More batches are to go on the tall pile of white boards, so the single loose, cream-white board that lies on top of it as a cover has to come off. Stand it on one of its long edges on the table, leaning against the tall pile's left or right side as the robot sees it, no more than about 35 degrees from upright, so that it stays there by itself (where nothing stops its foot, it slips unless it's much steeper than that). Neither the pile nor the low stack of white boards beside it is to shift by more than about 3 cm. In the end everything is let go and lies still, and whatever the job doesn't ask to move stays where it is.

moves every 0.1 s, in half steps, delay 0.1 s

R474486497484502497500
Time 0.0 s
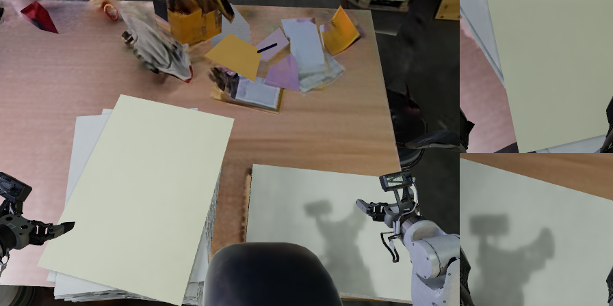C560 R595732352483558579597499522121e609744242 L398700328534561571590499457121e379711223

R448474493470504495500
R460468500482500493500e568424543
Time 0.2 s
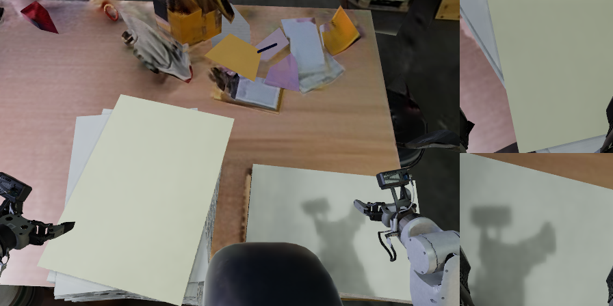C560 R591732351484565574598502520121e612741245 L398700328534561571590499457121e379711223

R462472502484500491500e574398536
R450478497474504493500
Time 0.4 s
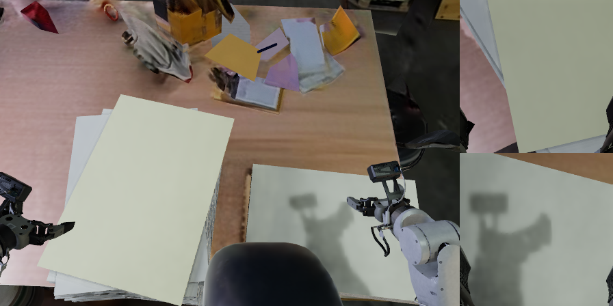C560 R585729351484571568598503520121e621730252 L398700328534561571590499457121e379711223

R454474498476502491500
R458470502480504491500e537370556
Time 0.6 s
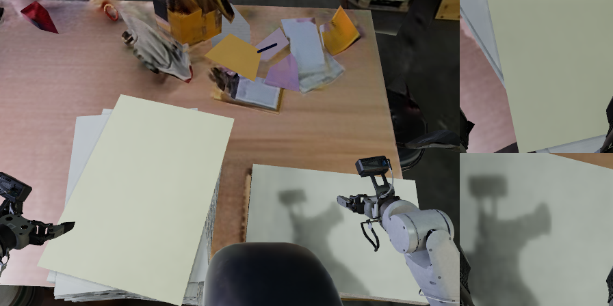C560 R580727350486577562598503519121e625721256 L398700328534561571590499457121e379711223

R448470501478506493500e519366563
R446468501478506491500
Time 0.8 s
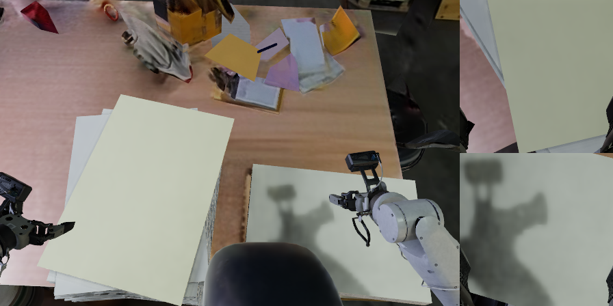C560 R573726349488583555598503517121e628707263 L398700328534561571590499457121e379711223

R440466503480508493500e485370569
R432464505480508493500e470374571
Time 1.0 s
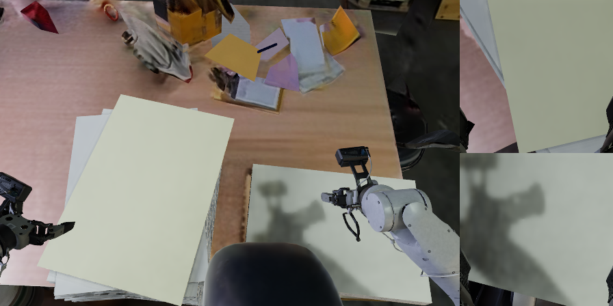C560 R569724349489586550599503516121e628698268 L398700328534561571590499457121e379711223

R432466505482508493500e457386568
R432468507486506493500
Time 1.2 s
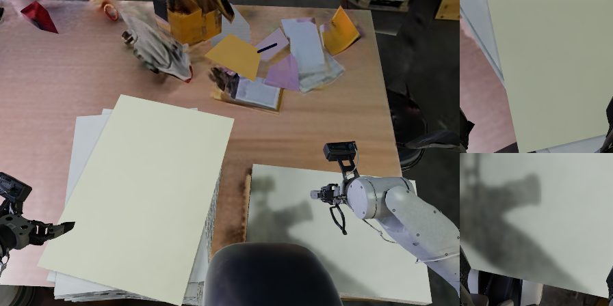C560 R561722349492590542599503512121e625687275 L398700328534561571590499457121e379711223

R430478506486506495500
R428484502486506497500
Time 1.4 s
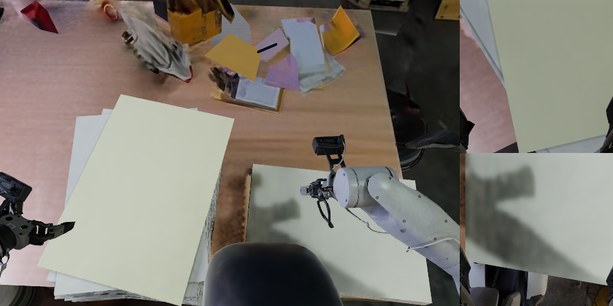C560 R555719349494592538600503509121e620679280 L398700328534561571590499457121e379711223

R428488502488506497500
R426490504488508497500
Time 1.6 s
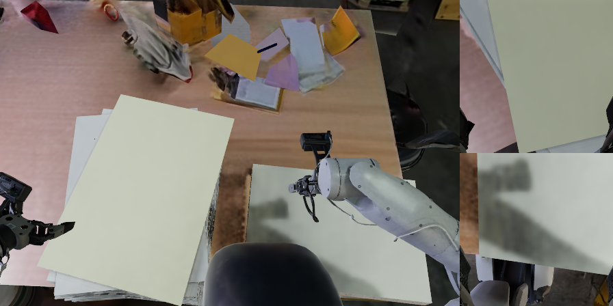C560 R546718349496595532600503505121e612671286 L398700328534561571590499457121e379711223

R428492502490508498500
R435490511496514496500e406362491
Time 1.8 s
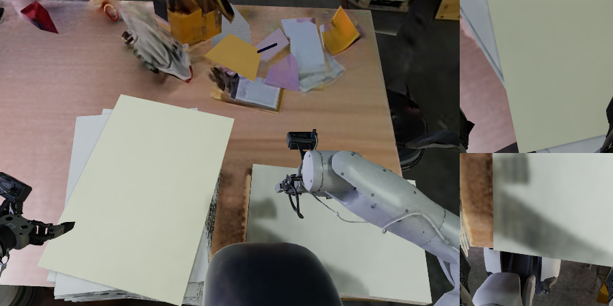C560 R539718348494596527600505505121e607664288 L398700328534561571590499457121e379711223

R433490513498514496500e400392495
R435494513500512496500
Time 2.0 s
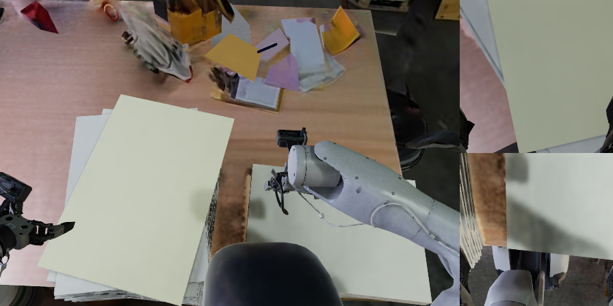C560 R530718349496597525600505498121e596650287 L398700328534561571590499457121e379711223

R433502511502510498500
R431510509504510502500
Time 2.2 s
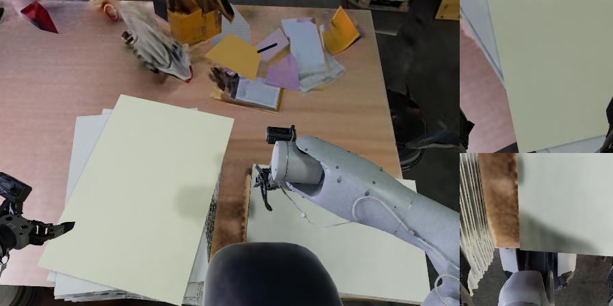C560 R525717350496597525600505495121e590646287 L398700328534561571590499457121e379711223

R434512507504510502500
R436518507508512504500e430474496
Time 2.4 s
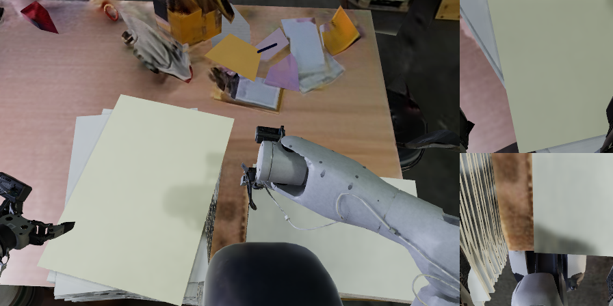C560 R516719350495596527599508491121e581642288 L398700328534561571590499457121e379711223

R435522509512512507500e438484499
R439524509514510505500
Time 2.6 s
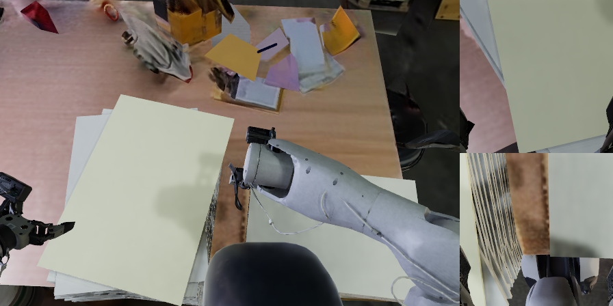C560 R509721352493595531598511486121e575641288 L398700328534561571590499457121e379711223

R440532507516510509500
R434540503517512513500e467512514
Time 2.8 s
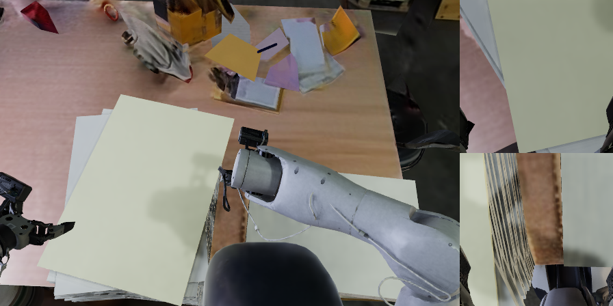C560 R505722353493593536598514483121e572641289 L398700328534561571590499457121e379711223

R446538497513510511500e460496502
R456540502519508511500
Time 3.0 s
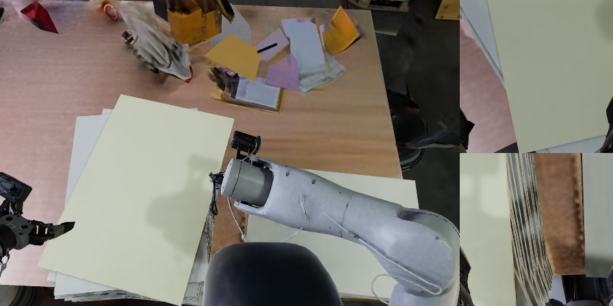C560 R497727353489590543595522479121e569643290 L398700328534561571590499457121e379711223

R456544508525510515500
R472540499514506509500e468500500
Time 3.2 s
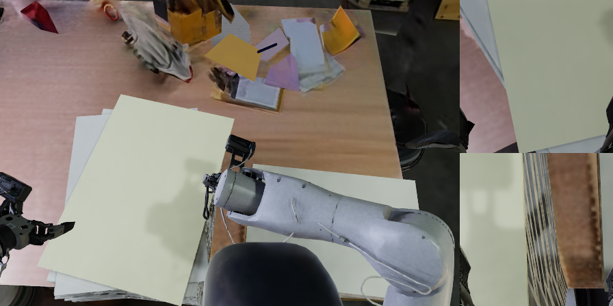C560 R492730356485584553593531478121e566643291 L398700328534561571590499457121e379711223

R480538497512506507500e470502500
R482530507520508509500
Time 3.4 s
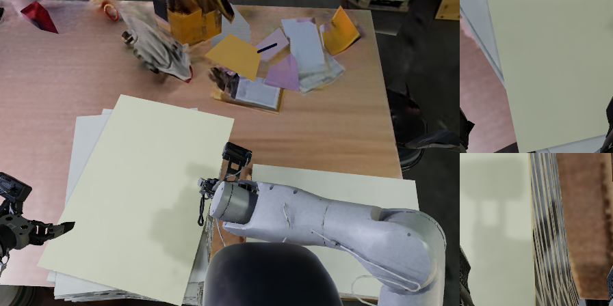C560 R489733356484580557591535477121e563644292 L398700328534561571590499457121e379711223

R480538497515506511500
R488528495508502506500
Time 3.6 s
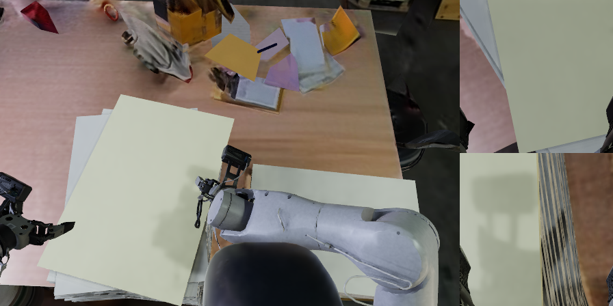C560 R487736356482576563589540477121e561645292 L398700328534561571590499457121e379711223

R492524498506502504500
R492520502508502506500
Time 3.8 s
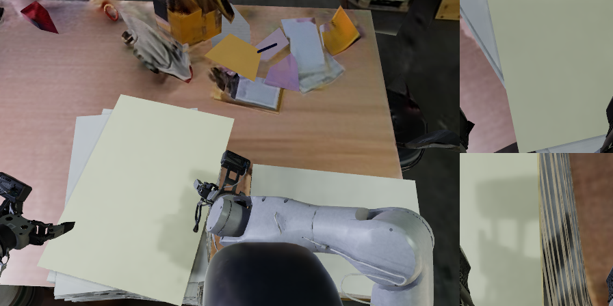C560 R486737356481574564588542478121e561646293 L398700328534561571590499457121e379711223

R494524496506502504500
R496518498506502504500
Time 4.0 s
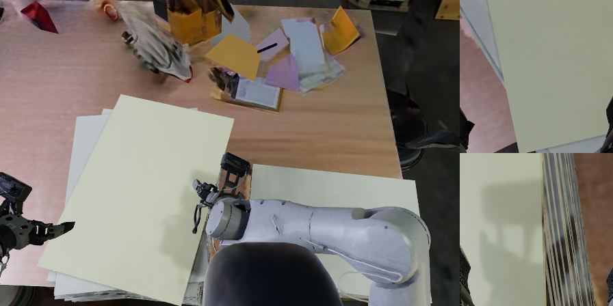C560 R486739357480571567587545478121e560648294 L398700328534561571590499457121e379711223

R494516498506502504500
R496516500506502504500
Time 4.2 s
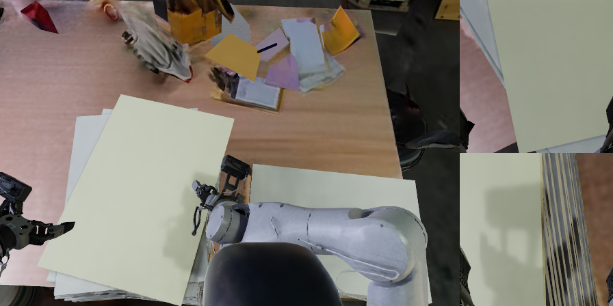C560 R485740357479570569586547478121e559648295 L398700328534561571590499457121e379711223

R496516500506502504500
R496516500506502502500
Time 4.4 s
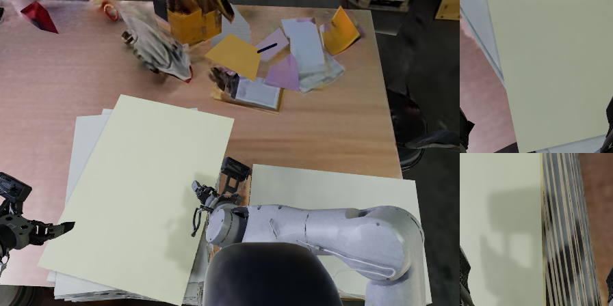C560 R484741357479568570585549479121e559650296 L398700328534561571590499457121e379711223

R498512498
R498508496
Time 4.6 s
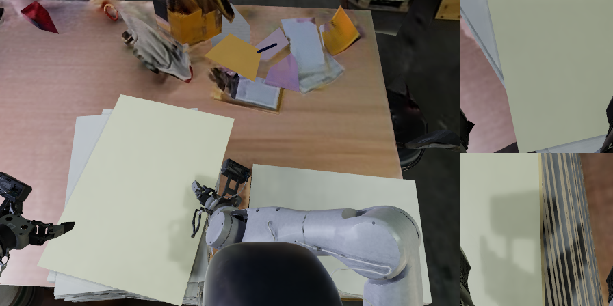C560 R484742357479566572584550479121e558651296 L398700328534561571590499457121e379711223

hold
hold
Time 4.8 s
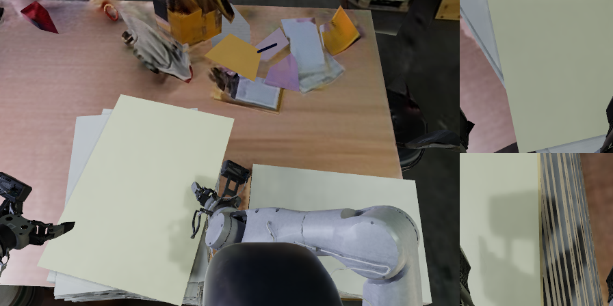C560 R484743357479566572584550479121e558651296 L398700328534561571590499457121e379711223

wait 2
R496504500
R492506502
R492506504
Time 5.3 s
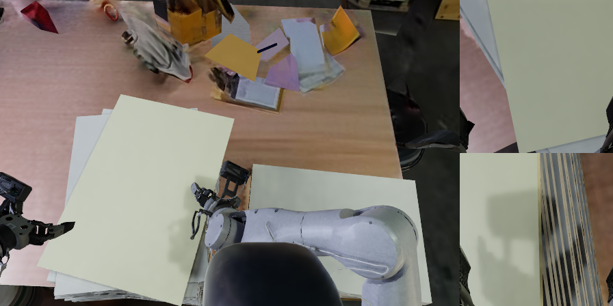C560 R483744357479566572584550479121e557651296 L398700328534561571590499457121e379711223

R494508504500498500500
R496510502
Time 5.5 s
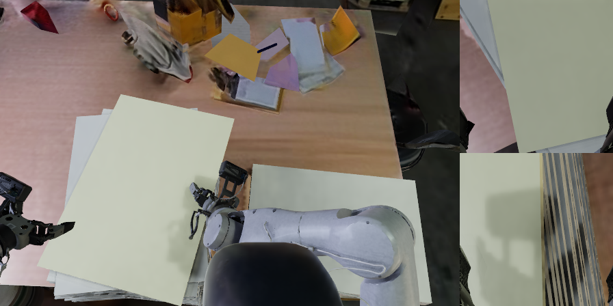C560 R483744357478566572584550480121e556652297 L398700328534561571590499457121e379711223

R498510502
R498510502
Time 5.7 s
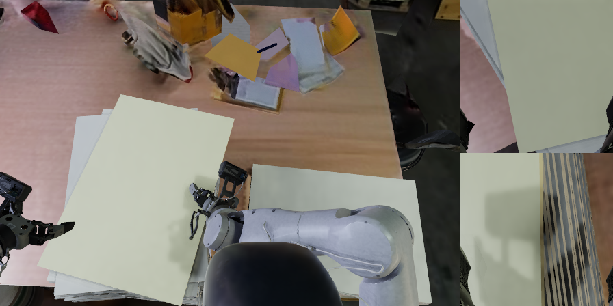C560 R482745357478566572584550480121e556652297 L398700328534561571590499457121e379711223

R498512502
R498512500e506516508
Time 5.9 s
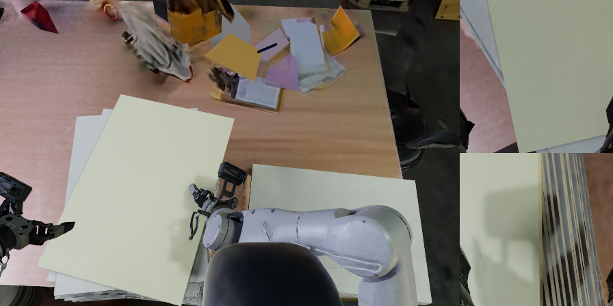C560 R482746357478566572584550480121e556654298 L398700328534561571590499457121e379711223

R500512500e507516510
R500512500
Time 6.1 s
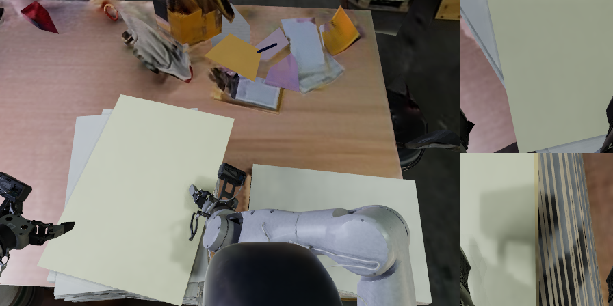C560 R482748357478566572585549480121e556655298 L398700328534561571590499457121e379711223

R500508502
R500508504
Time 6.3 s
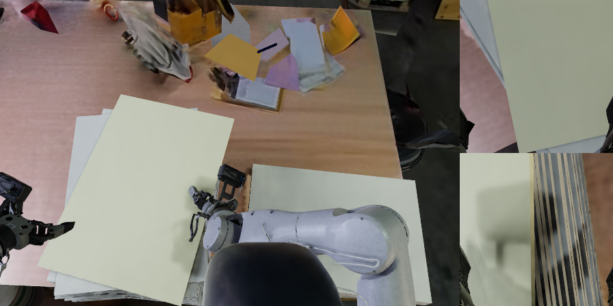C560 R482749357478566571584550480121e556656299 L398700328534561571590499457121e379711223

R500510502
R500512502
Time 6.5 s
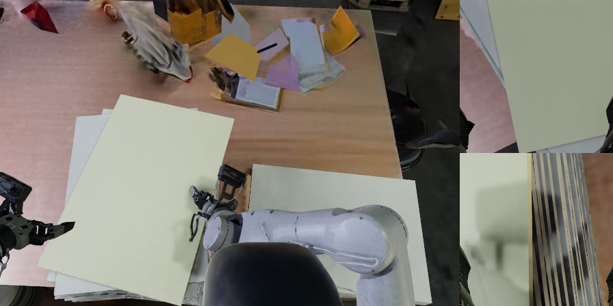C560 R482750357478566572584550480121e556657299 L398700328534561571590499457121e379711223

R500500500
R500500500
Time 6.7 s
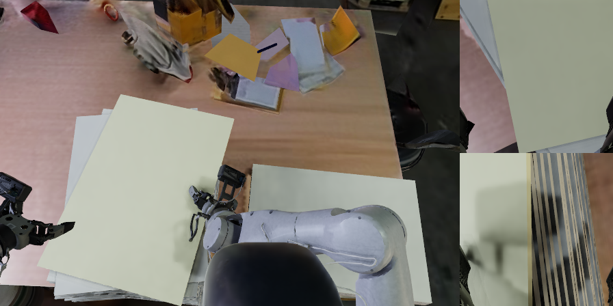C560 R482750357478566572584550480121e556657299 L398700328534561571590499457121e379711223

hold
hold
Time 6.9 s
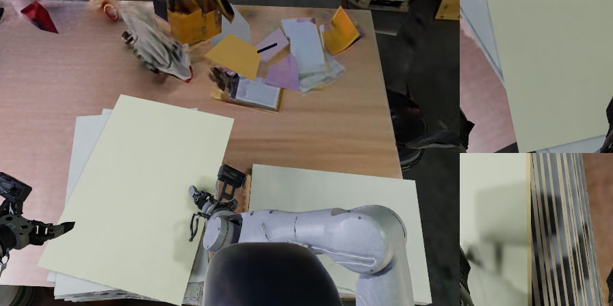C560 R482750357478566572584550480121e556657299 L398700328534561571590499457121e379711223

hold
R502514496
R506528492
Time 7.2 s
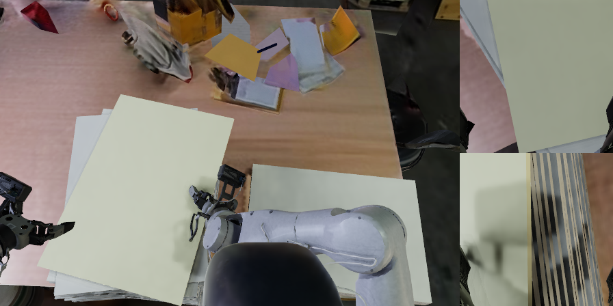C560 R482750358478566572584550480121e556657299 L398700328534561571590499457121e379711223

R521526487
R537524482
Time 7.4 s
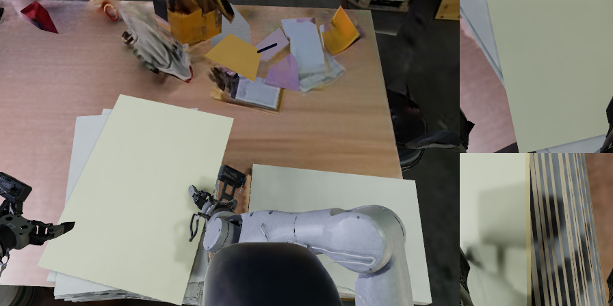C560 R482750358476564573583552481122e556657300 L398700328534561571590499457121e379711223

R549524480496500496500e536502504
R555522481496500496500e540502504
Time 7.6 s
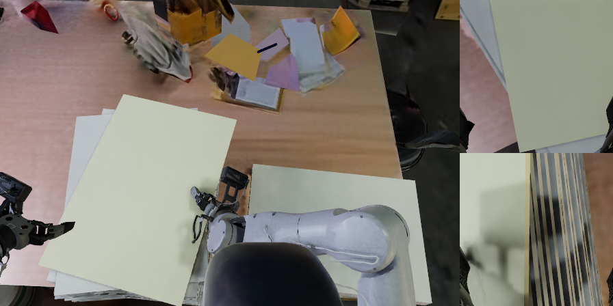C560 R484750357476563574583553482122e558657300 L398700328534561571590499457121e379711223

R555522481494502496500
R555522483494502496500
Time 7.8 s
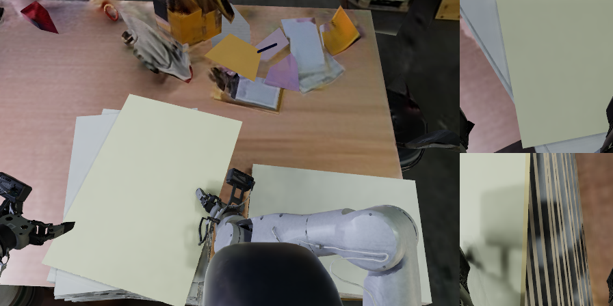C560 R488750356475563574583553483122e562657300 L398700328534561571590499457121e379711223

R557520483494502494500
R557520483494502494500
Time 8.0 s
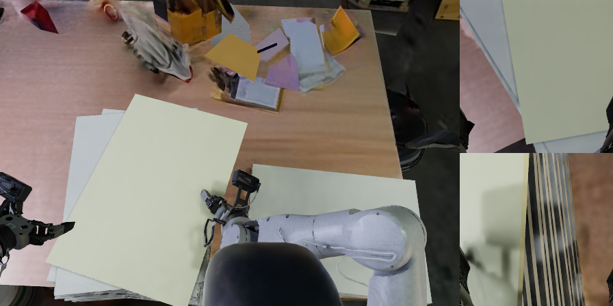C560 R491750355475563574583553483122e564656300 L398700328534561571590499457121e379711223

R557520483494502494500
R557518483494502496500
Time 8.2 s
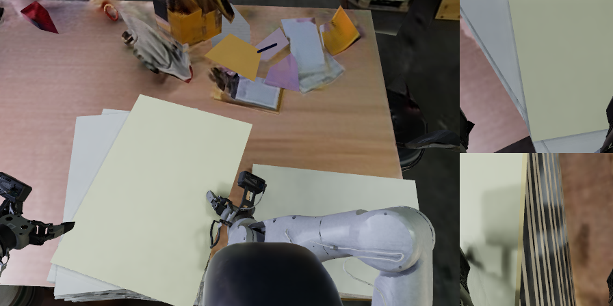C560 R495750354475563573583553483122e567655299 L398700328534561571590499457121e379711223

R545500490494502496500e538494494
R530482496494502496500e535490490
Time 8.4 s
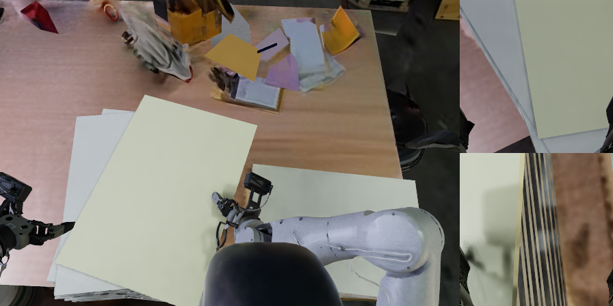C560 R499750353476564573584552482122e570654298 L398700328534561571590499457121e379711223

R506482496495496514490
R486484499496490532490
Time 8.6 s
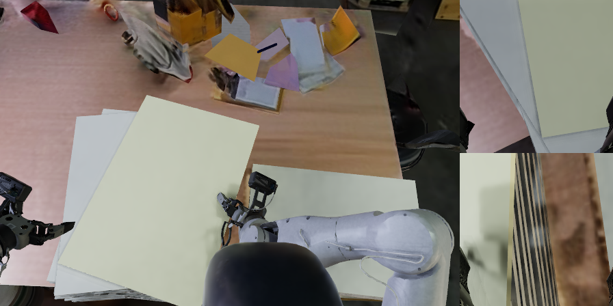C560 R500748352473565571582554482118e576654297 L398700328534561571590499457121e379711223

R488494499494490534484
R490496499494490534489
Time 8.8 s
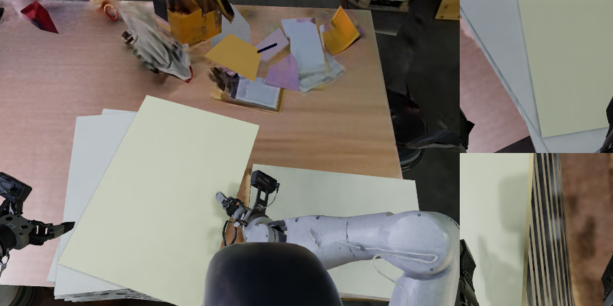C560 R498747352464563569578561484111e580655297 L398700328534561571590499457121e379711223

R490496498494490532485
R496498500495494526490e550536499
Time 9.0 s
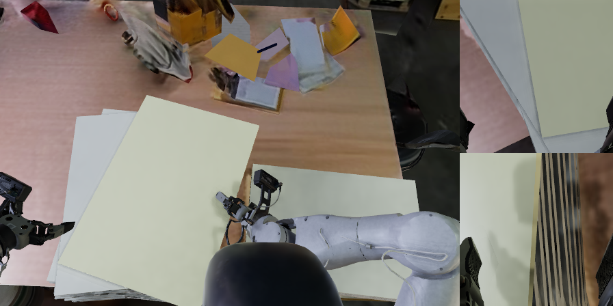C560 R496746352454559566570570487102e585657297 L398700328534561571590499457121e379711223

R496498500495494522494e542534500
R492496500495494524489
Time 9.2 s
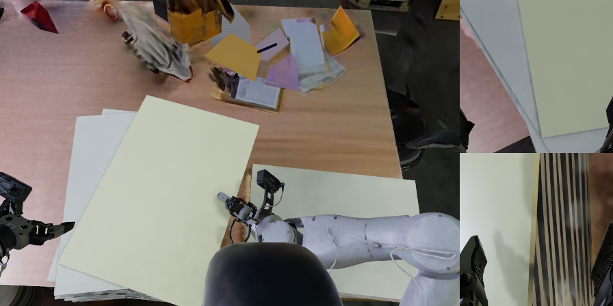C560 R495746351447556563565575487095e589660297 L398700328534561571590499457121e379711223

R492494504497494524490
R494498502497494524494
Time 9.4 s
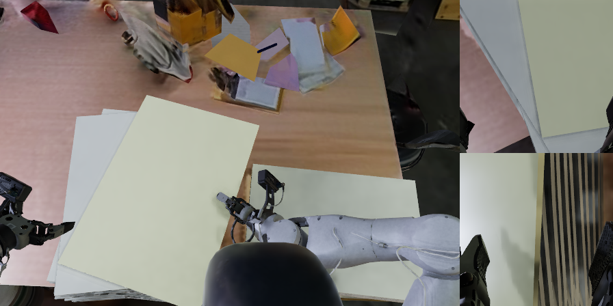C560 R493745351439551560556582488086e593664297 L398700328534561571590499457121e379711223

R500500502497498514500
R506502504
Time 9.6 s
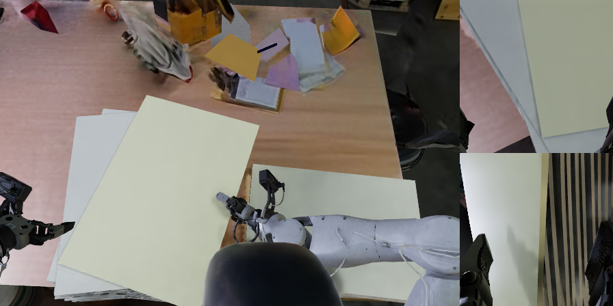C560 R493745351435548559552585488085e594665297 L398700328534561571590499457121e379711223

R502498504
hold
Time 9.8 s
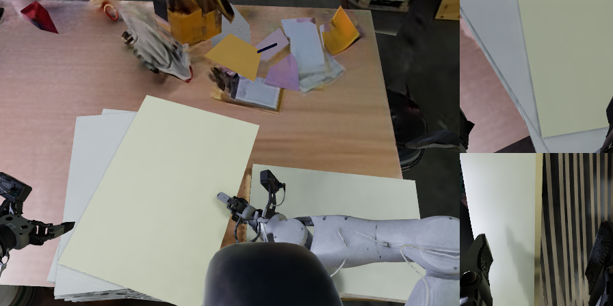C560 R493745351435548559551585488085e595666297 L398700328534561571590499457121e379711223

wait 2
R496496500505502516472
R492494500508504530472
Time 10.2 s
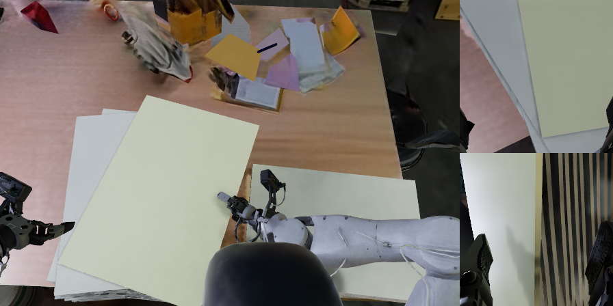C560 R492743352433543560547588490075e595668297 L398700328534561571590499457121e379711223

R494502496506504534468
R496502494506504534483
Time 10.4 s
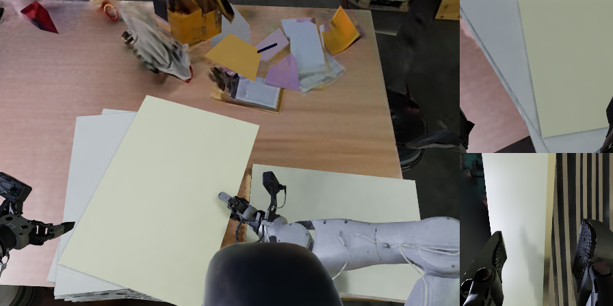C560 R491743351430535562538592492056e596671297 L398700328534561571590499457121e379711223

R498502498508504534478
R500504498508504536486e514574503
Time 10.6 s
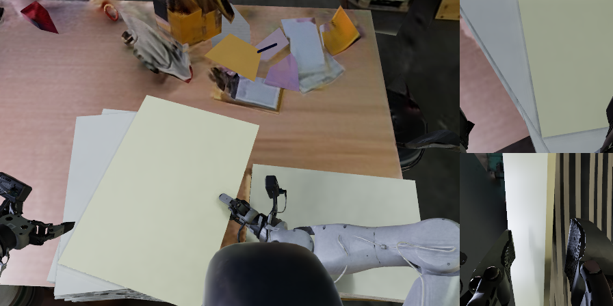C560 R490741351426519564522597496039e598679298 L398700328534561571590499457121e379711223

R502502498506506536480e512578501
R502500500506506536486
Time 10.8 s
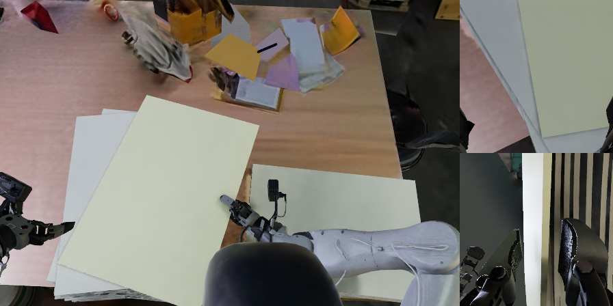C560 R490741351425507566508600498027e599686299 L398700328534561571590499457121e379711223

R500502500503504520474
R500508500500502504480
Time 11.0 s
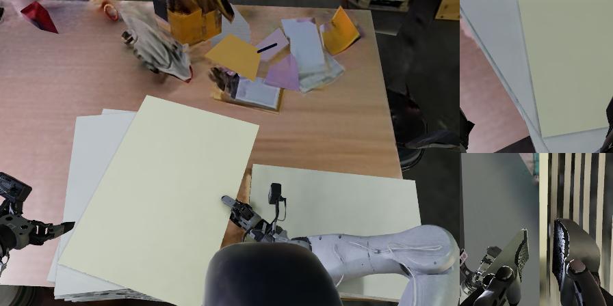C560 R491741351426500567500600500009e599690299 L398700328534561571590499457121e379711223

R496500498500500500492
R498504496
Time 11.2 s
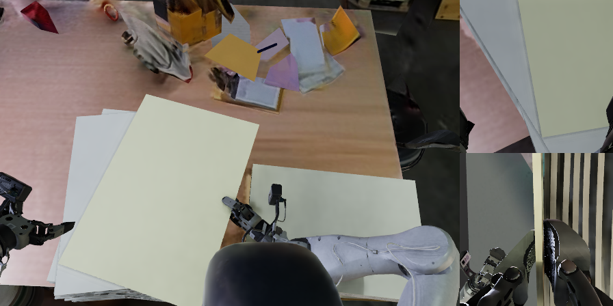C560 R491740351426499567499600500005e599691299 L398700328534561571590499457121e379711223

R498504496e504508496
R498504498
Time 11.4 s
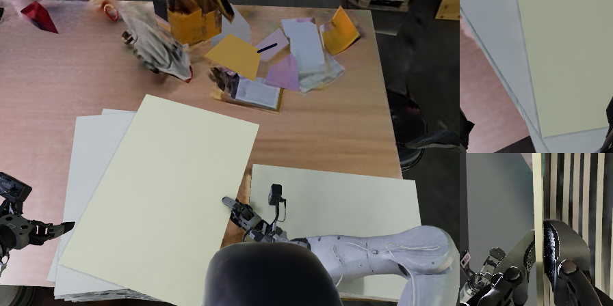C560 R491740351426499567499600500005e599691299 L398700328534561571590499457121e379711223

R500492498498498496496
R500478498498498492496
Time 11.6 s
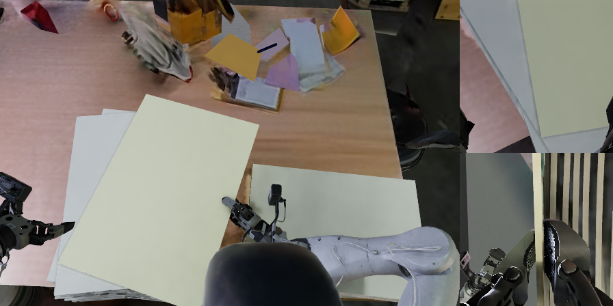C560 R491740351426500567500600500005e599691298 L398700328534561571590499457121e379711223

R500454498497498486496
R500434500497500484496
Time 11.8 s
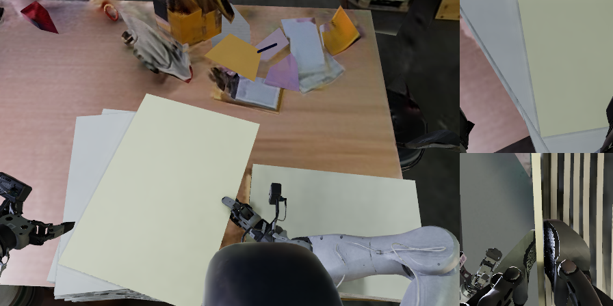C560 R491738350426507567506600496005e601686297 L398700328534561571590499457121e379711223

R500404502497500478496e535434472
R502388502495500474496e538426462
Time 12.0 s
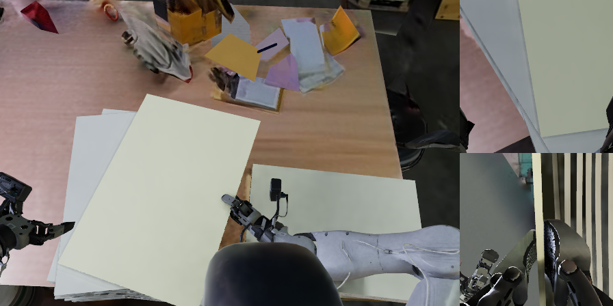C560 R490732350427516566516599493006e603680295 L398700328534561571590499457121e379711223

R506372504495500474495
R506370502497498472495
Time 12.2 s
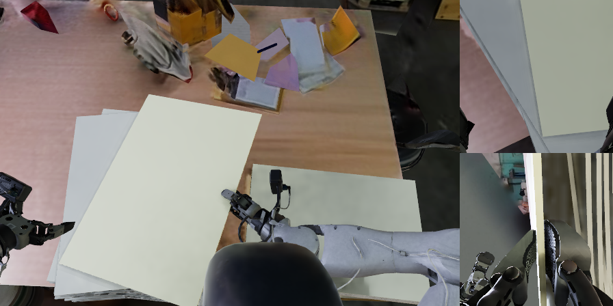C560 R491722350429527565526596489006e606671291 L398700328534561571590499457121e379711223

R508368504497498472495
R510370504498496470495e508434460
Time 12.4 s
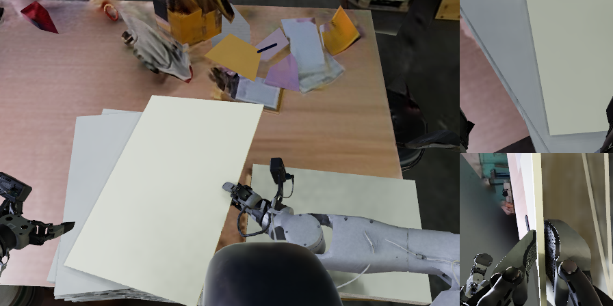C560 R492711350433538563538592486006e607663287 L398700328534561571590499457121e379711223

R516370507500496470495e502444464
R522374507497496472495
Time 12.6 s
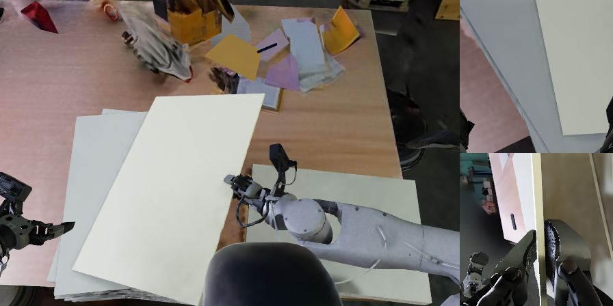C560 R494701350437548561549586484006e607657284 L398700328534561571590499457121e379711223

R526378509498496470495
R527382511498496468496
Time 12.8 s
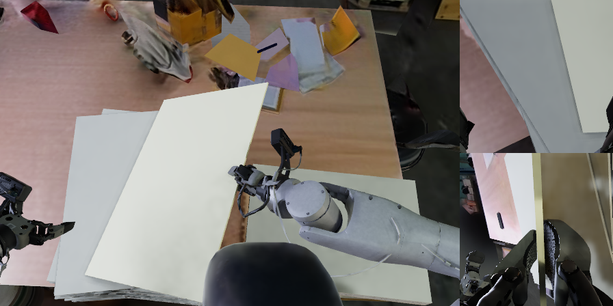C560 R497691350442557558560578482005e606651280 L398700328534561571590499457121e379711223

R533390512498494468496
R535396512498494470496
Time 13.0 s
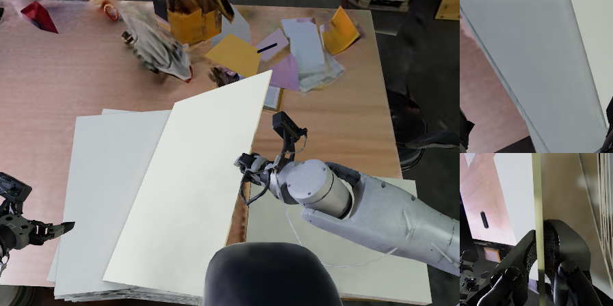C560 R501681351448566554570569482005e603645278 L398700328534561571590499457121e379711223

R541404514498494470496
R543410514500492470496
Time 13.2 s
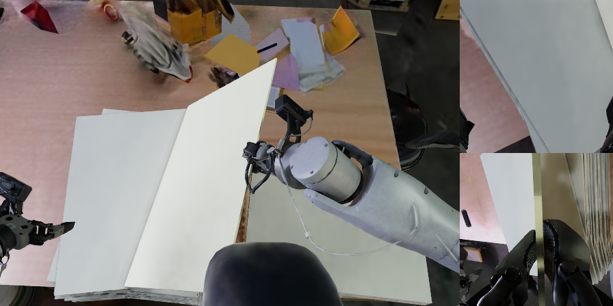C560 R506673351455574551578560482005e598639275 L398700328534561571590499457121e379711223

R551418515500492470496
R559422517500492466496e426436452
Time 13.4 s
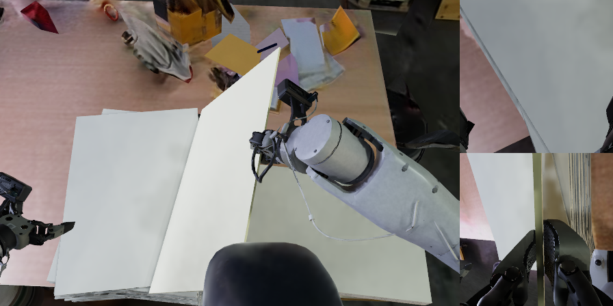C560 R511667352462579548585550485005e592633272 L398700328534561571590499457121e379711223

R561432519500492468496e422444458
R565436519502492466496
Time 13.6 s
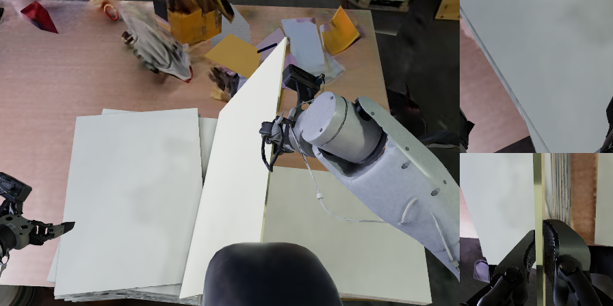C560 R517661353470584544591539488005e585628268 L398700328534561571590499457121e379711223

R541458516503496480496
R512480509504502494496
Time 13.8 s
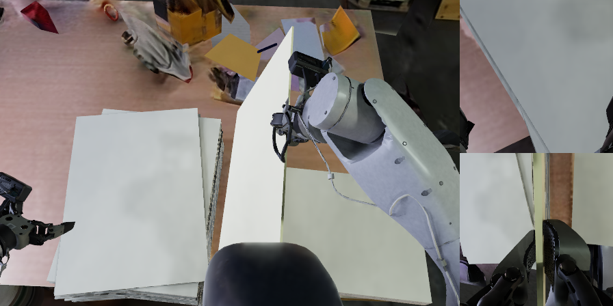C560 R523657355477586545595531489005e581626266 L398700328534561571590499457121e379711223

R498494500
R498492498
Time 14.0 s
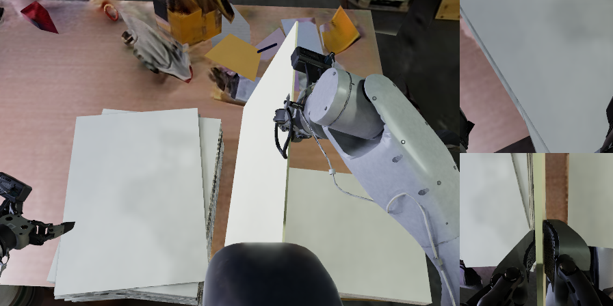C560 R522657355477587545595530489005e580625266 L398700328534561571590499457121e379711223

R498492500
R498492500
R498494500
R498494500
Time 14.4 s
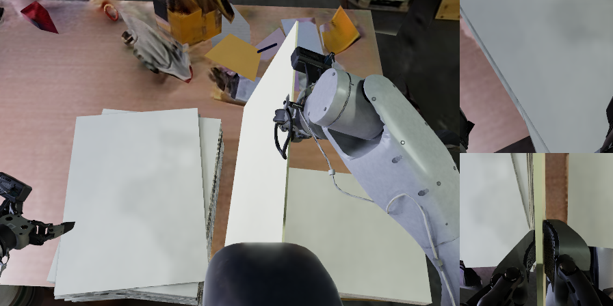C560 R522656355477586545595531489005e580625266 L398700328534561571590499457121e379711223

R500496500
hold
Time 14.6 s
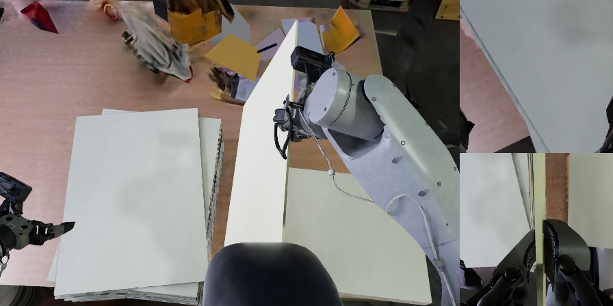C560 R522656355477586545595531489005e580625266 L398700328534561571590499457121e379711223

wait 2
R482512507498494492496
R465526516499488482496
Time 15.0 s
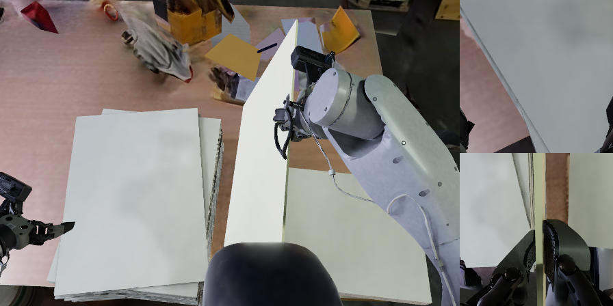C560 R521656356477586545595530491005e578625267 L398700328534561571590499457121e379711223

R451548516497490478496
R449558509497496480496
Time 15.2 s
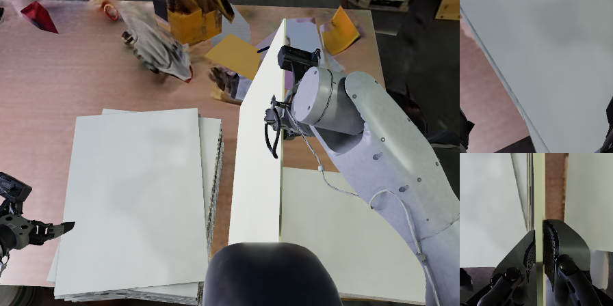C560 R518658357481588544597524494005e574625268 L398700328534561571590499457121e379711223

R452558506499496482496
R454558506499498484496
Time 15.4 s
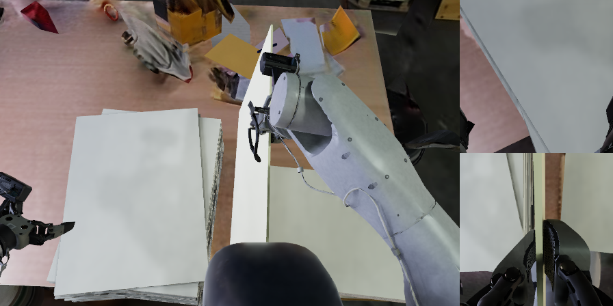C560 R512665358487589543599517496005e568626271 L398700328534561571590499457121e379711223

R452562504499498484496e438506507
R452564502499498484496e434506505
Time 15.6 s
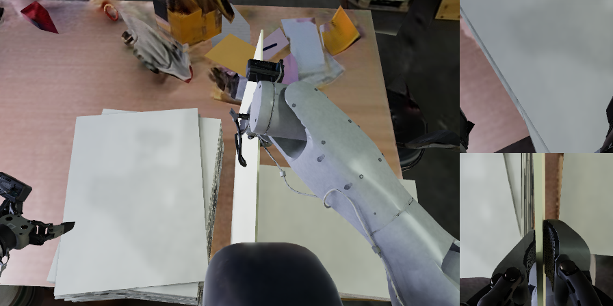C560 R506671358490590543599513497005e562627272 L398700328534561571590499457121e379711223

R458562502499500482496
R460562504499502482496
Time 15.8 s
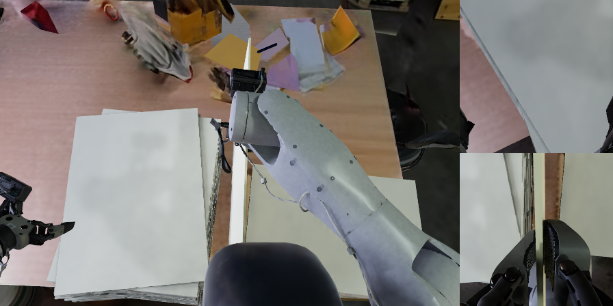C560 R503675358494590543600508497005e557627272 L398700328534561571590499457121e379711223

R458564504499500484496
R458566504501500484496
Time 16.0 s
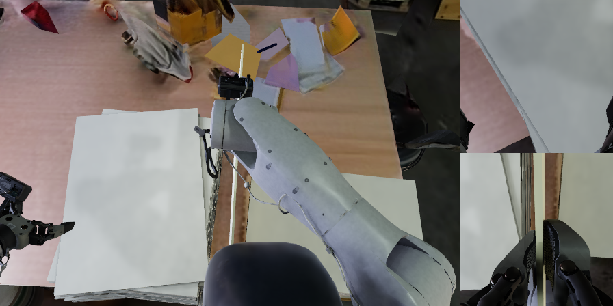C560 R499681358499591542600503496005e552629274 L398700328534561571590499457121e379711223

R460566504501500484496
R464560502499500486496
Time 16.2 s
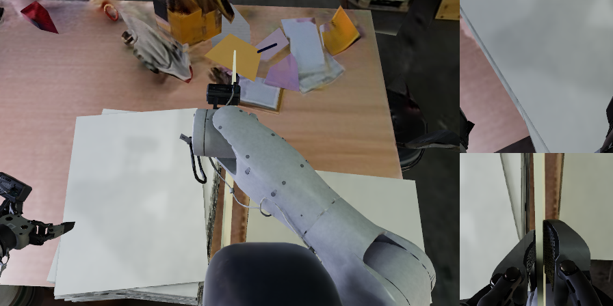C560 R493688358504590542600497496005e546632276 L398700328534561571590499457121e379711223

R478542503499500490496
R488536503500500492496
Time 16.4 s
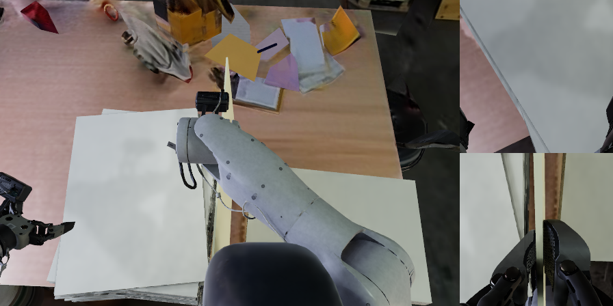C560 R490693358507591542600494497005e542635277 L398700328534561571590499457121e379711223

R492534504500500494496
R492536502500500494496
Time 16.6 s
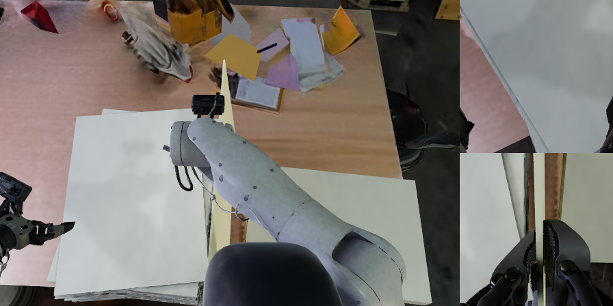C560 R489695359508590542600492497005e540636278 L398700328534561571590499457121e379711223

R492532500
R494526500500500496496
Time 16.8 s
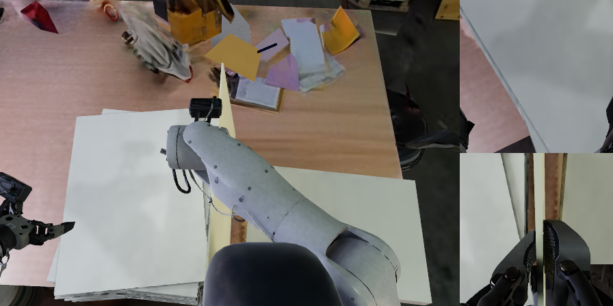C560 R488698359509590542600491496005e539637279 L398700328534561571590499457121e379711223

R494522500
R496518500498500496496
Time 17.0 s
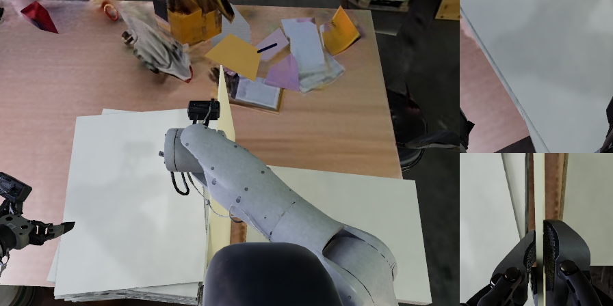C560 R488700359510590542600491496005e539638279 L398700328534561571590499457121e379711223

R498516500
R500516502
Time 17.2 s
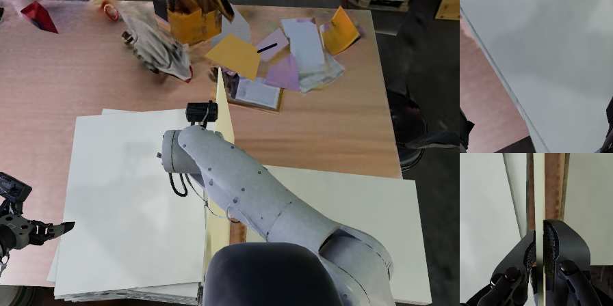C560 R487701358510590541599490497005e538639280 L398700328534561571590499457121e379711223

R500514504502500496496
R500516500
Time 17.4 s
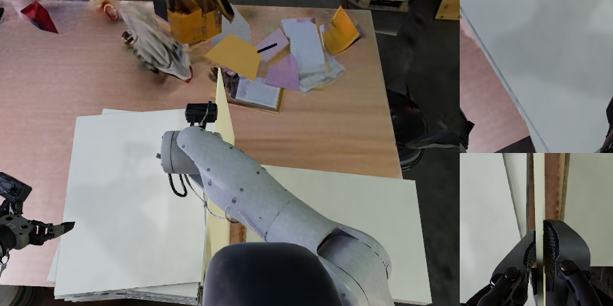C560 R486702359511590542599490497005e537639280 L398700328534561571590499457121e379711223

R500512500
R502510498
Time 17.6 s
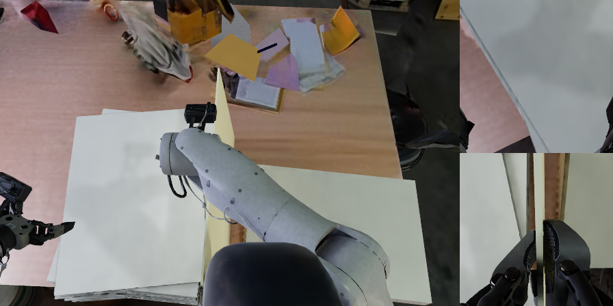C560 R486702359511590543599489497005e537639280 L398700328534561571590499457121e379711223

R502508498
R502508498
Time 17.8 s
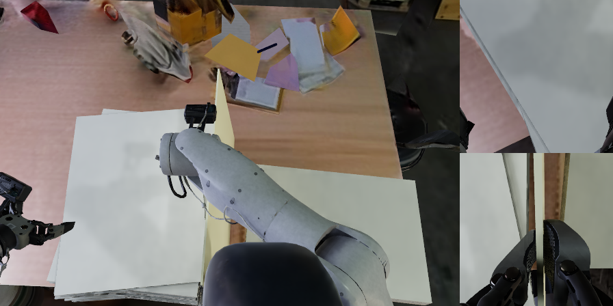C560 R486703359511590543599489497005e537639280 L398700328534561571590499457121e379711223

R502506498
R502504500
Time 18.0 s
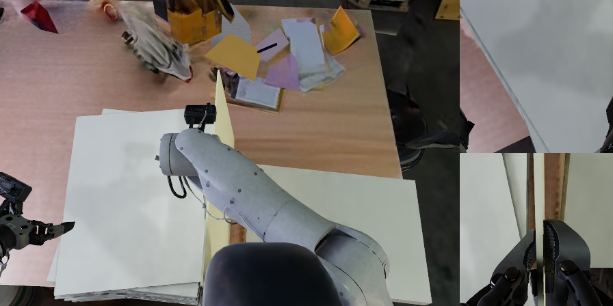C560 R486703359511590543599489497005e537640280 L398700328534561571590499457121e379711223

R502504500
R502504500
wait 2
R500502500498502498526
R498500500498502498526
R490500499500500500540
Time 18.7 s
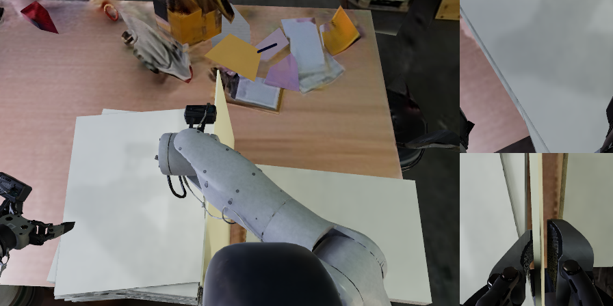C560 R486703359513590542599488496026e536640280 L398700328534561571590499457121e379711223

R486498499500500500535
R484500499500500500540
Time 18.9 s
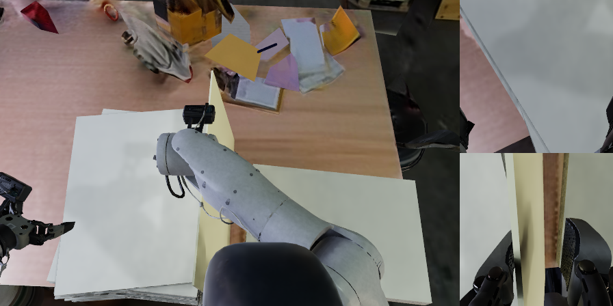C560 R486703359513590542599488496044e535641280 L398700328534561571590499457121e379711223

R486500499500500500538
R490488499500500504540
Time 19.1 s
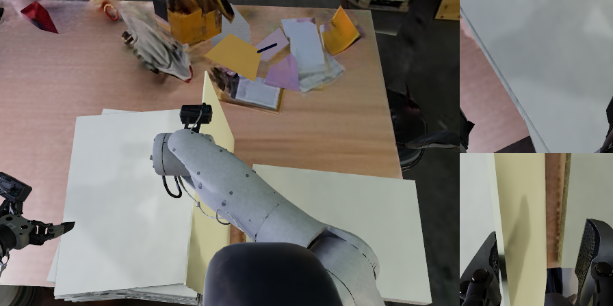C560 R484703359513590542599488496080e534641280 L398700328534561571590499457121e379711223

R496488500500500504540e504500504 Le500500500
R496480500500500504527
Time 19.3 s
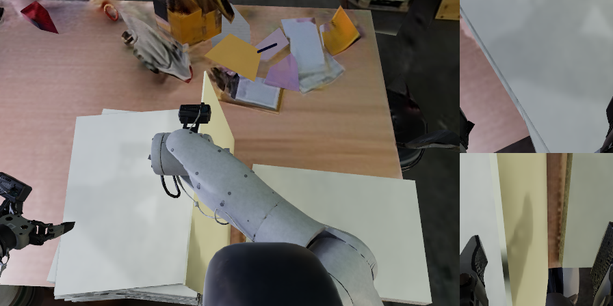C560 R483702360512589543599489496109e534641280 L398700328534561571590499457121e379711223

R498452498498500510512
R498458498500500508500e514490499 Le500500500
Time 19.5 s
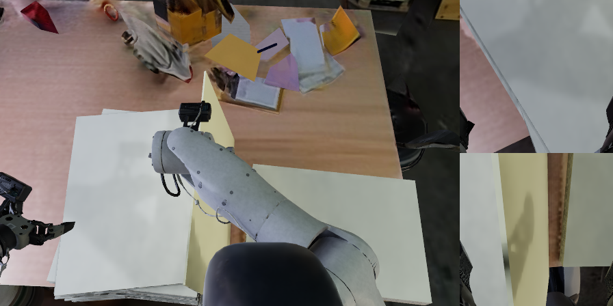C560 R483700359511590542599490496119e534641280 L398700328534561571590499457121e379711223

R504442502501500510500
R520430495499498520500
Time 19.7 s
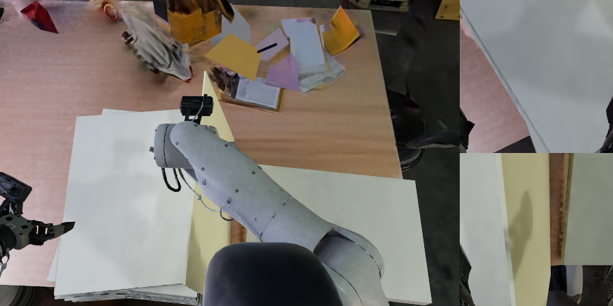C560 R484696359509590542600492496120e536639280 L398700328534561571590499457121e379711223

R544408500503502528500
R550430499501502526500
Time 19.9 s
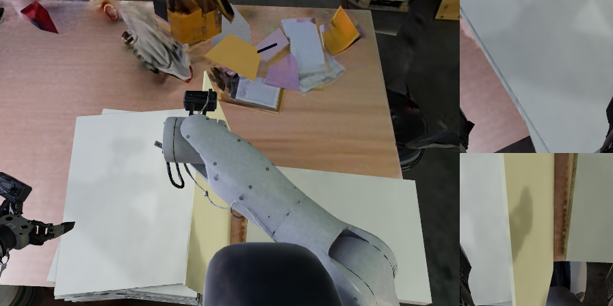C560 R487686359500590543600502496120e544635278 L398700328534561571590499457121e379711223

R540462496499500518500
R530482496497500512500e537478480
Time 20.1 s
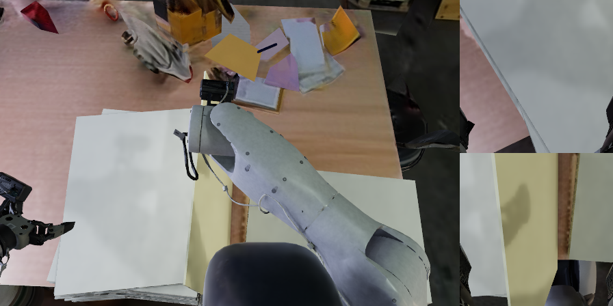C560 R491683359495590544600507496120e550632278 L398700328534561571590499457121e379711223

R522484495499500510500e521480477
R524484501502500506500
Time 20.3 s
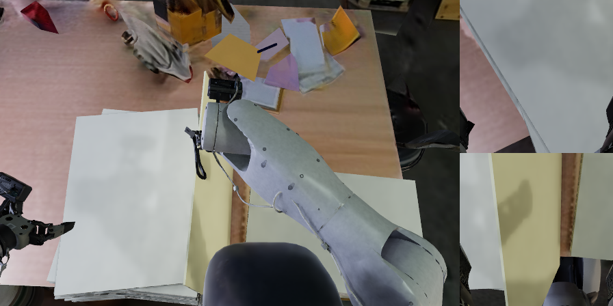C560 R494681359491590543599512496120e554630276 L398700328534561571590499457121e379711223

R518488499
R514490499500500506500
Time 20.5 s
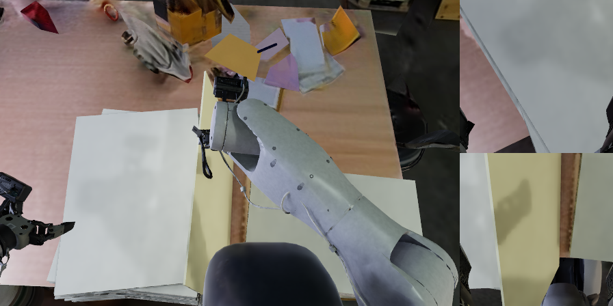C560 R496680359489590543599513497120e556629275 L398700328534561571590499457121e379711223

R512492499
R510492497500500506500e501488480
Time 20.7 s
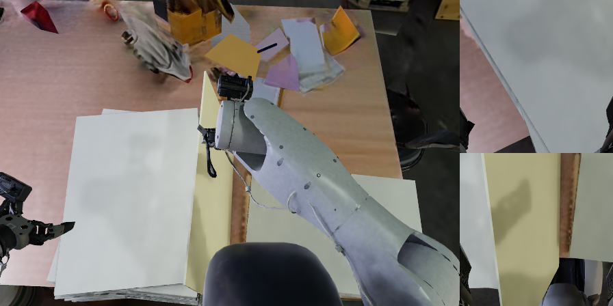C560 R497680359488589543599515496120e557628274 L398700328534561571590499457121e379711223

R508492496e495486478
R516490501500502502500
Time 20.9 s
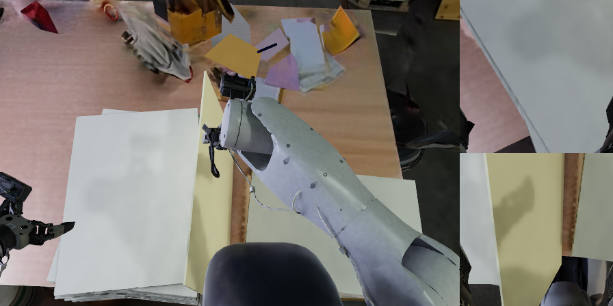C560 R498679359486589543599517497120e558627272 L398700328534561571590499457121e379711223

R506494498
R502496498
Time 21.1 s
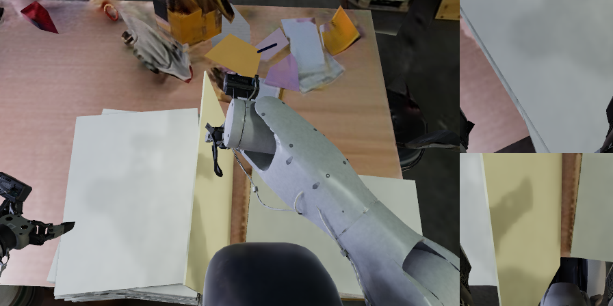C560 R499678359486589543598517496120e558627272 L398700328534561571590499457121e379711223

hold
hold
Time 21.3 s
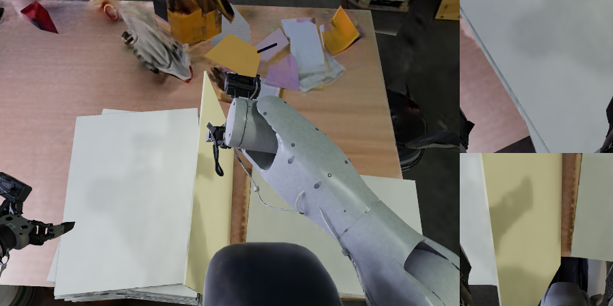C560 R499678359486589543598518496120e558627272 L398700328534561571590499457121e379711223

hold
hold
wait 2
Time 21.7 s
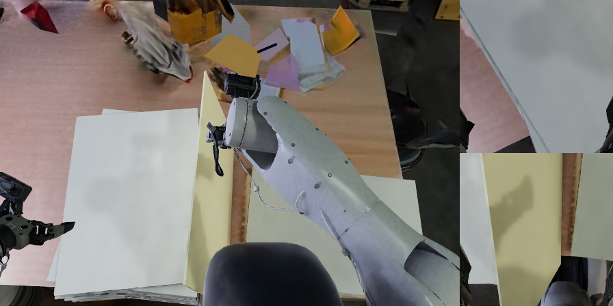C560 R499678359486589543598518496120e558627272 L398700328534561571590499457121e379711223

hold
hold
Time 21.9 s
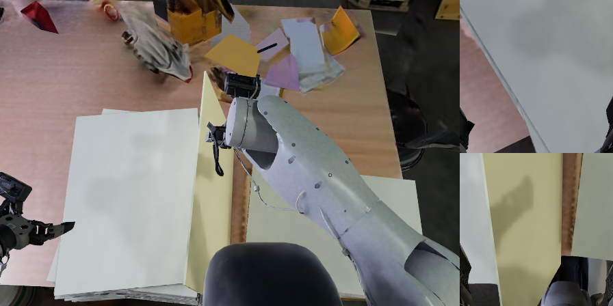C560 R499678359485589543598518496120e558627272 L398700328534561571590499457121e379711223

hold
hold
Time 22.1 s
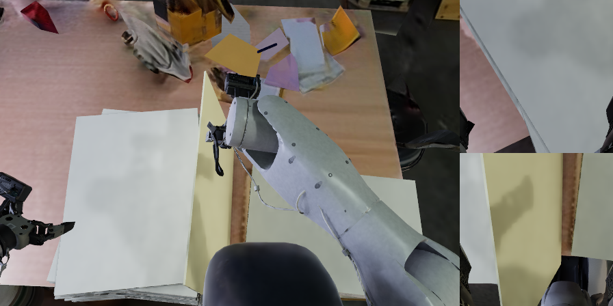C560 R499678359485589543598518496120e558627272 L398700328534561571590499457121e379711223

hold
hold
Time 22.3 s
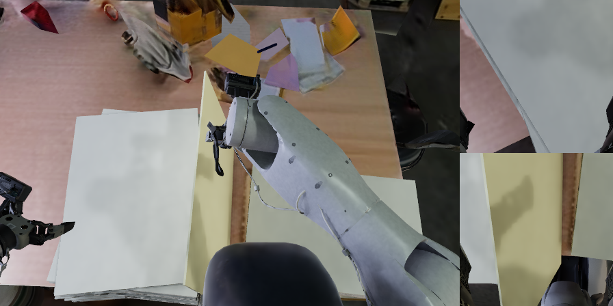C560 R499678359485589543598518496120e558627272 L398700328534561571590499457121e379711223

done
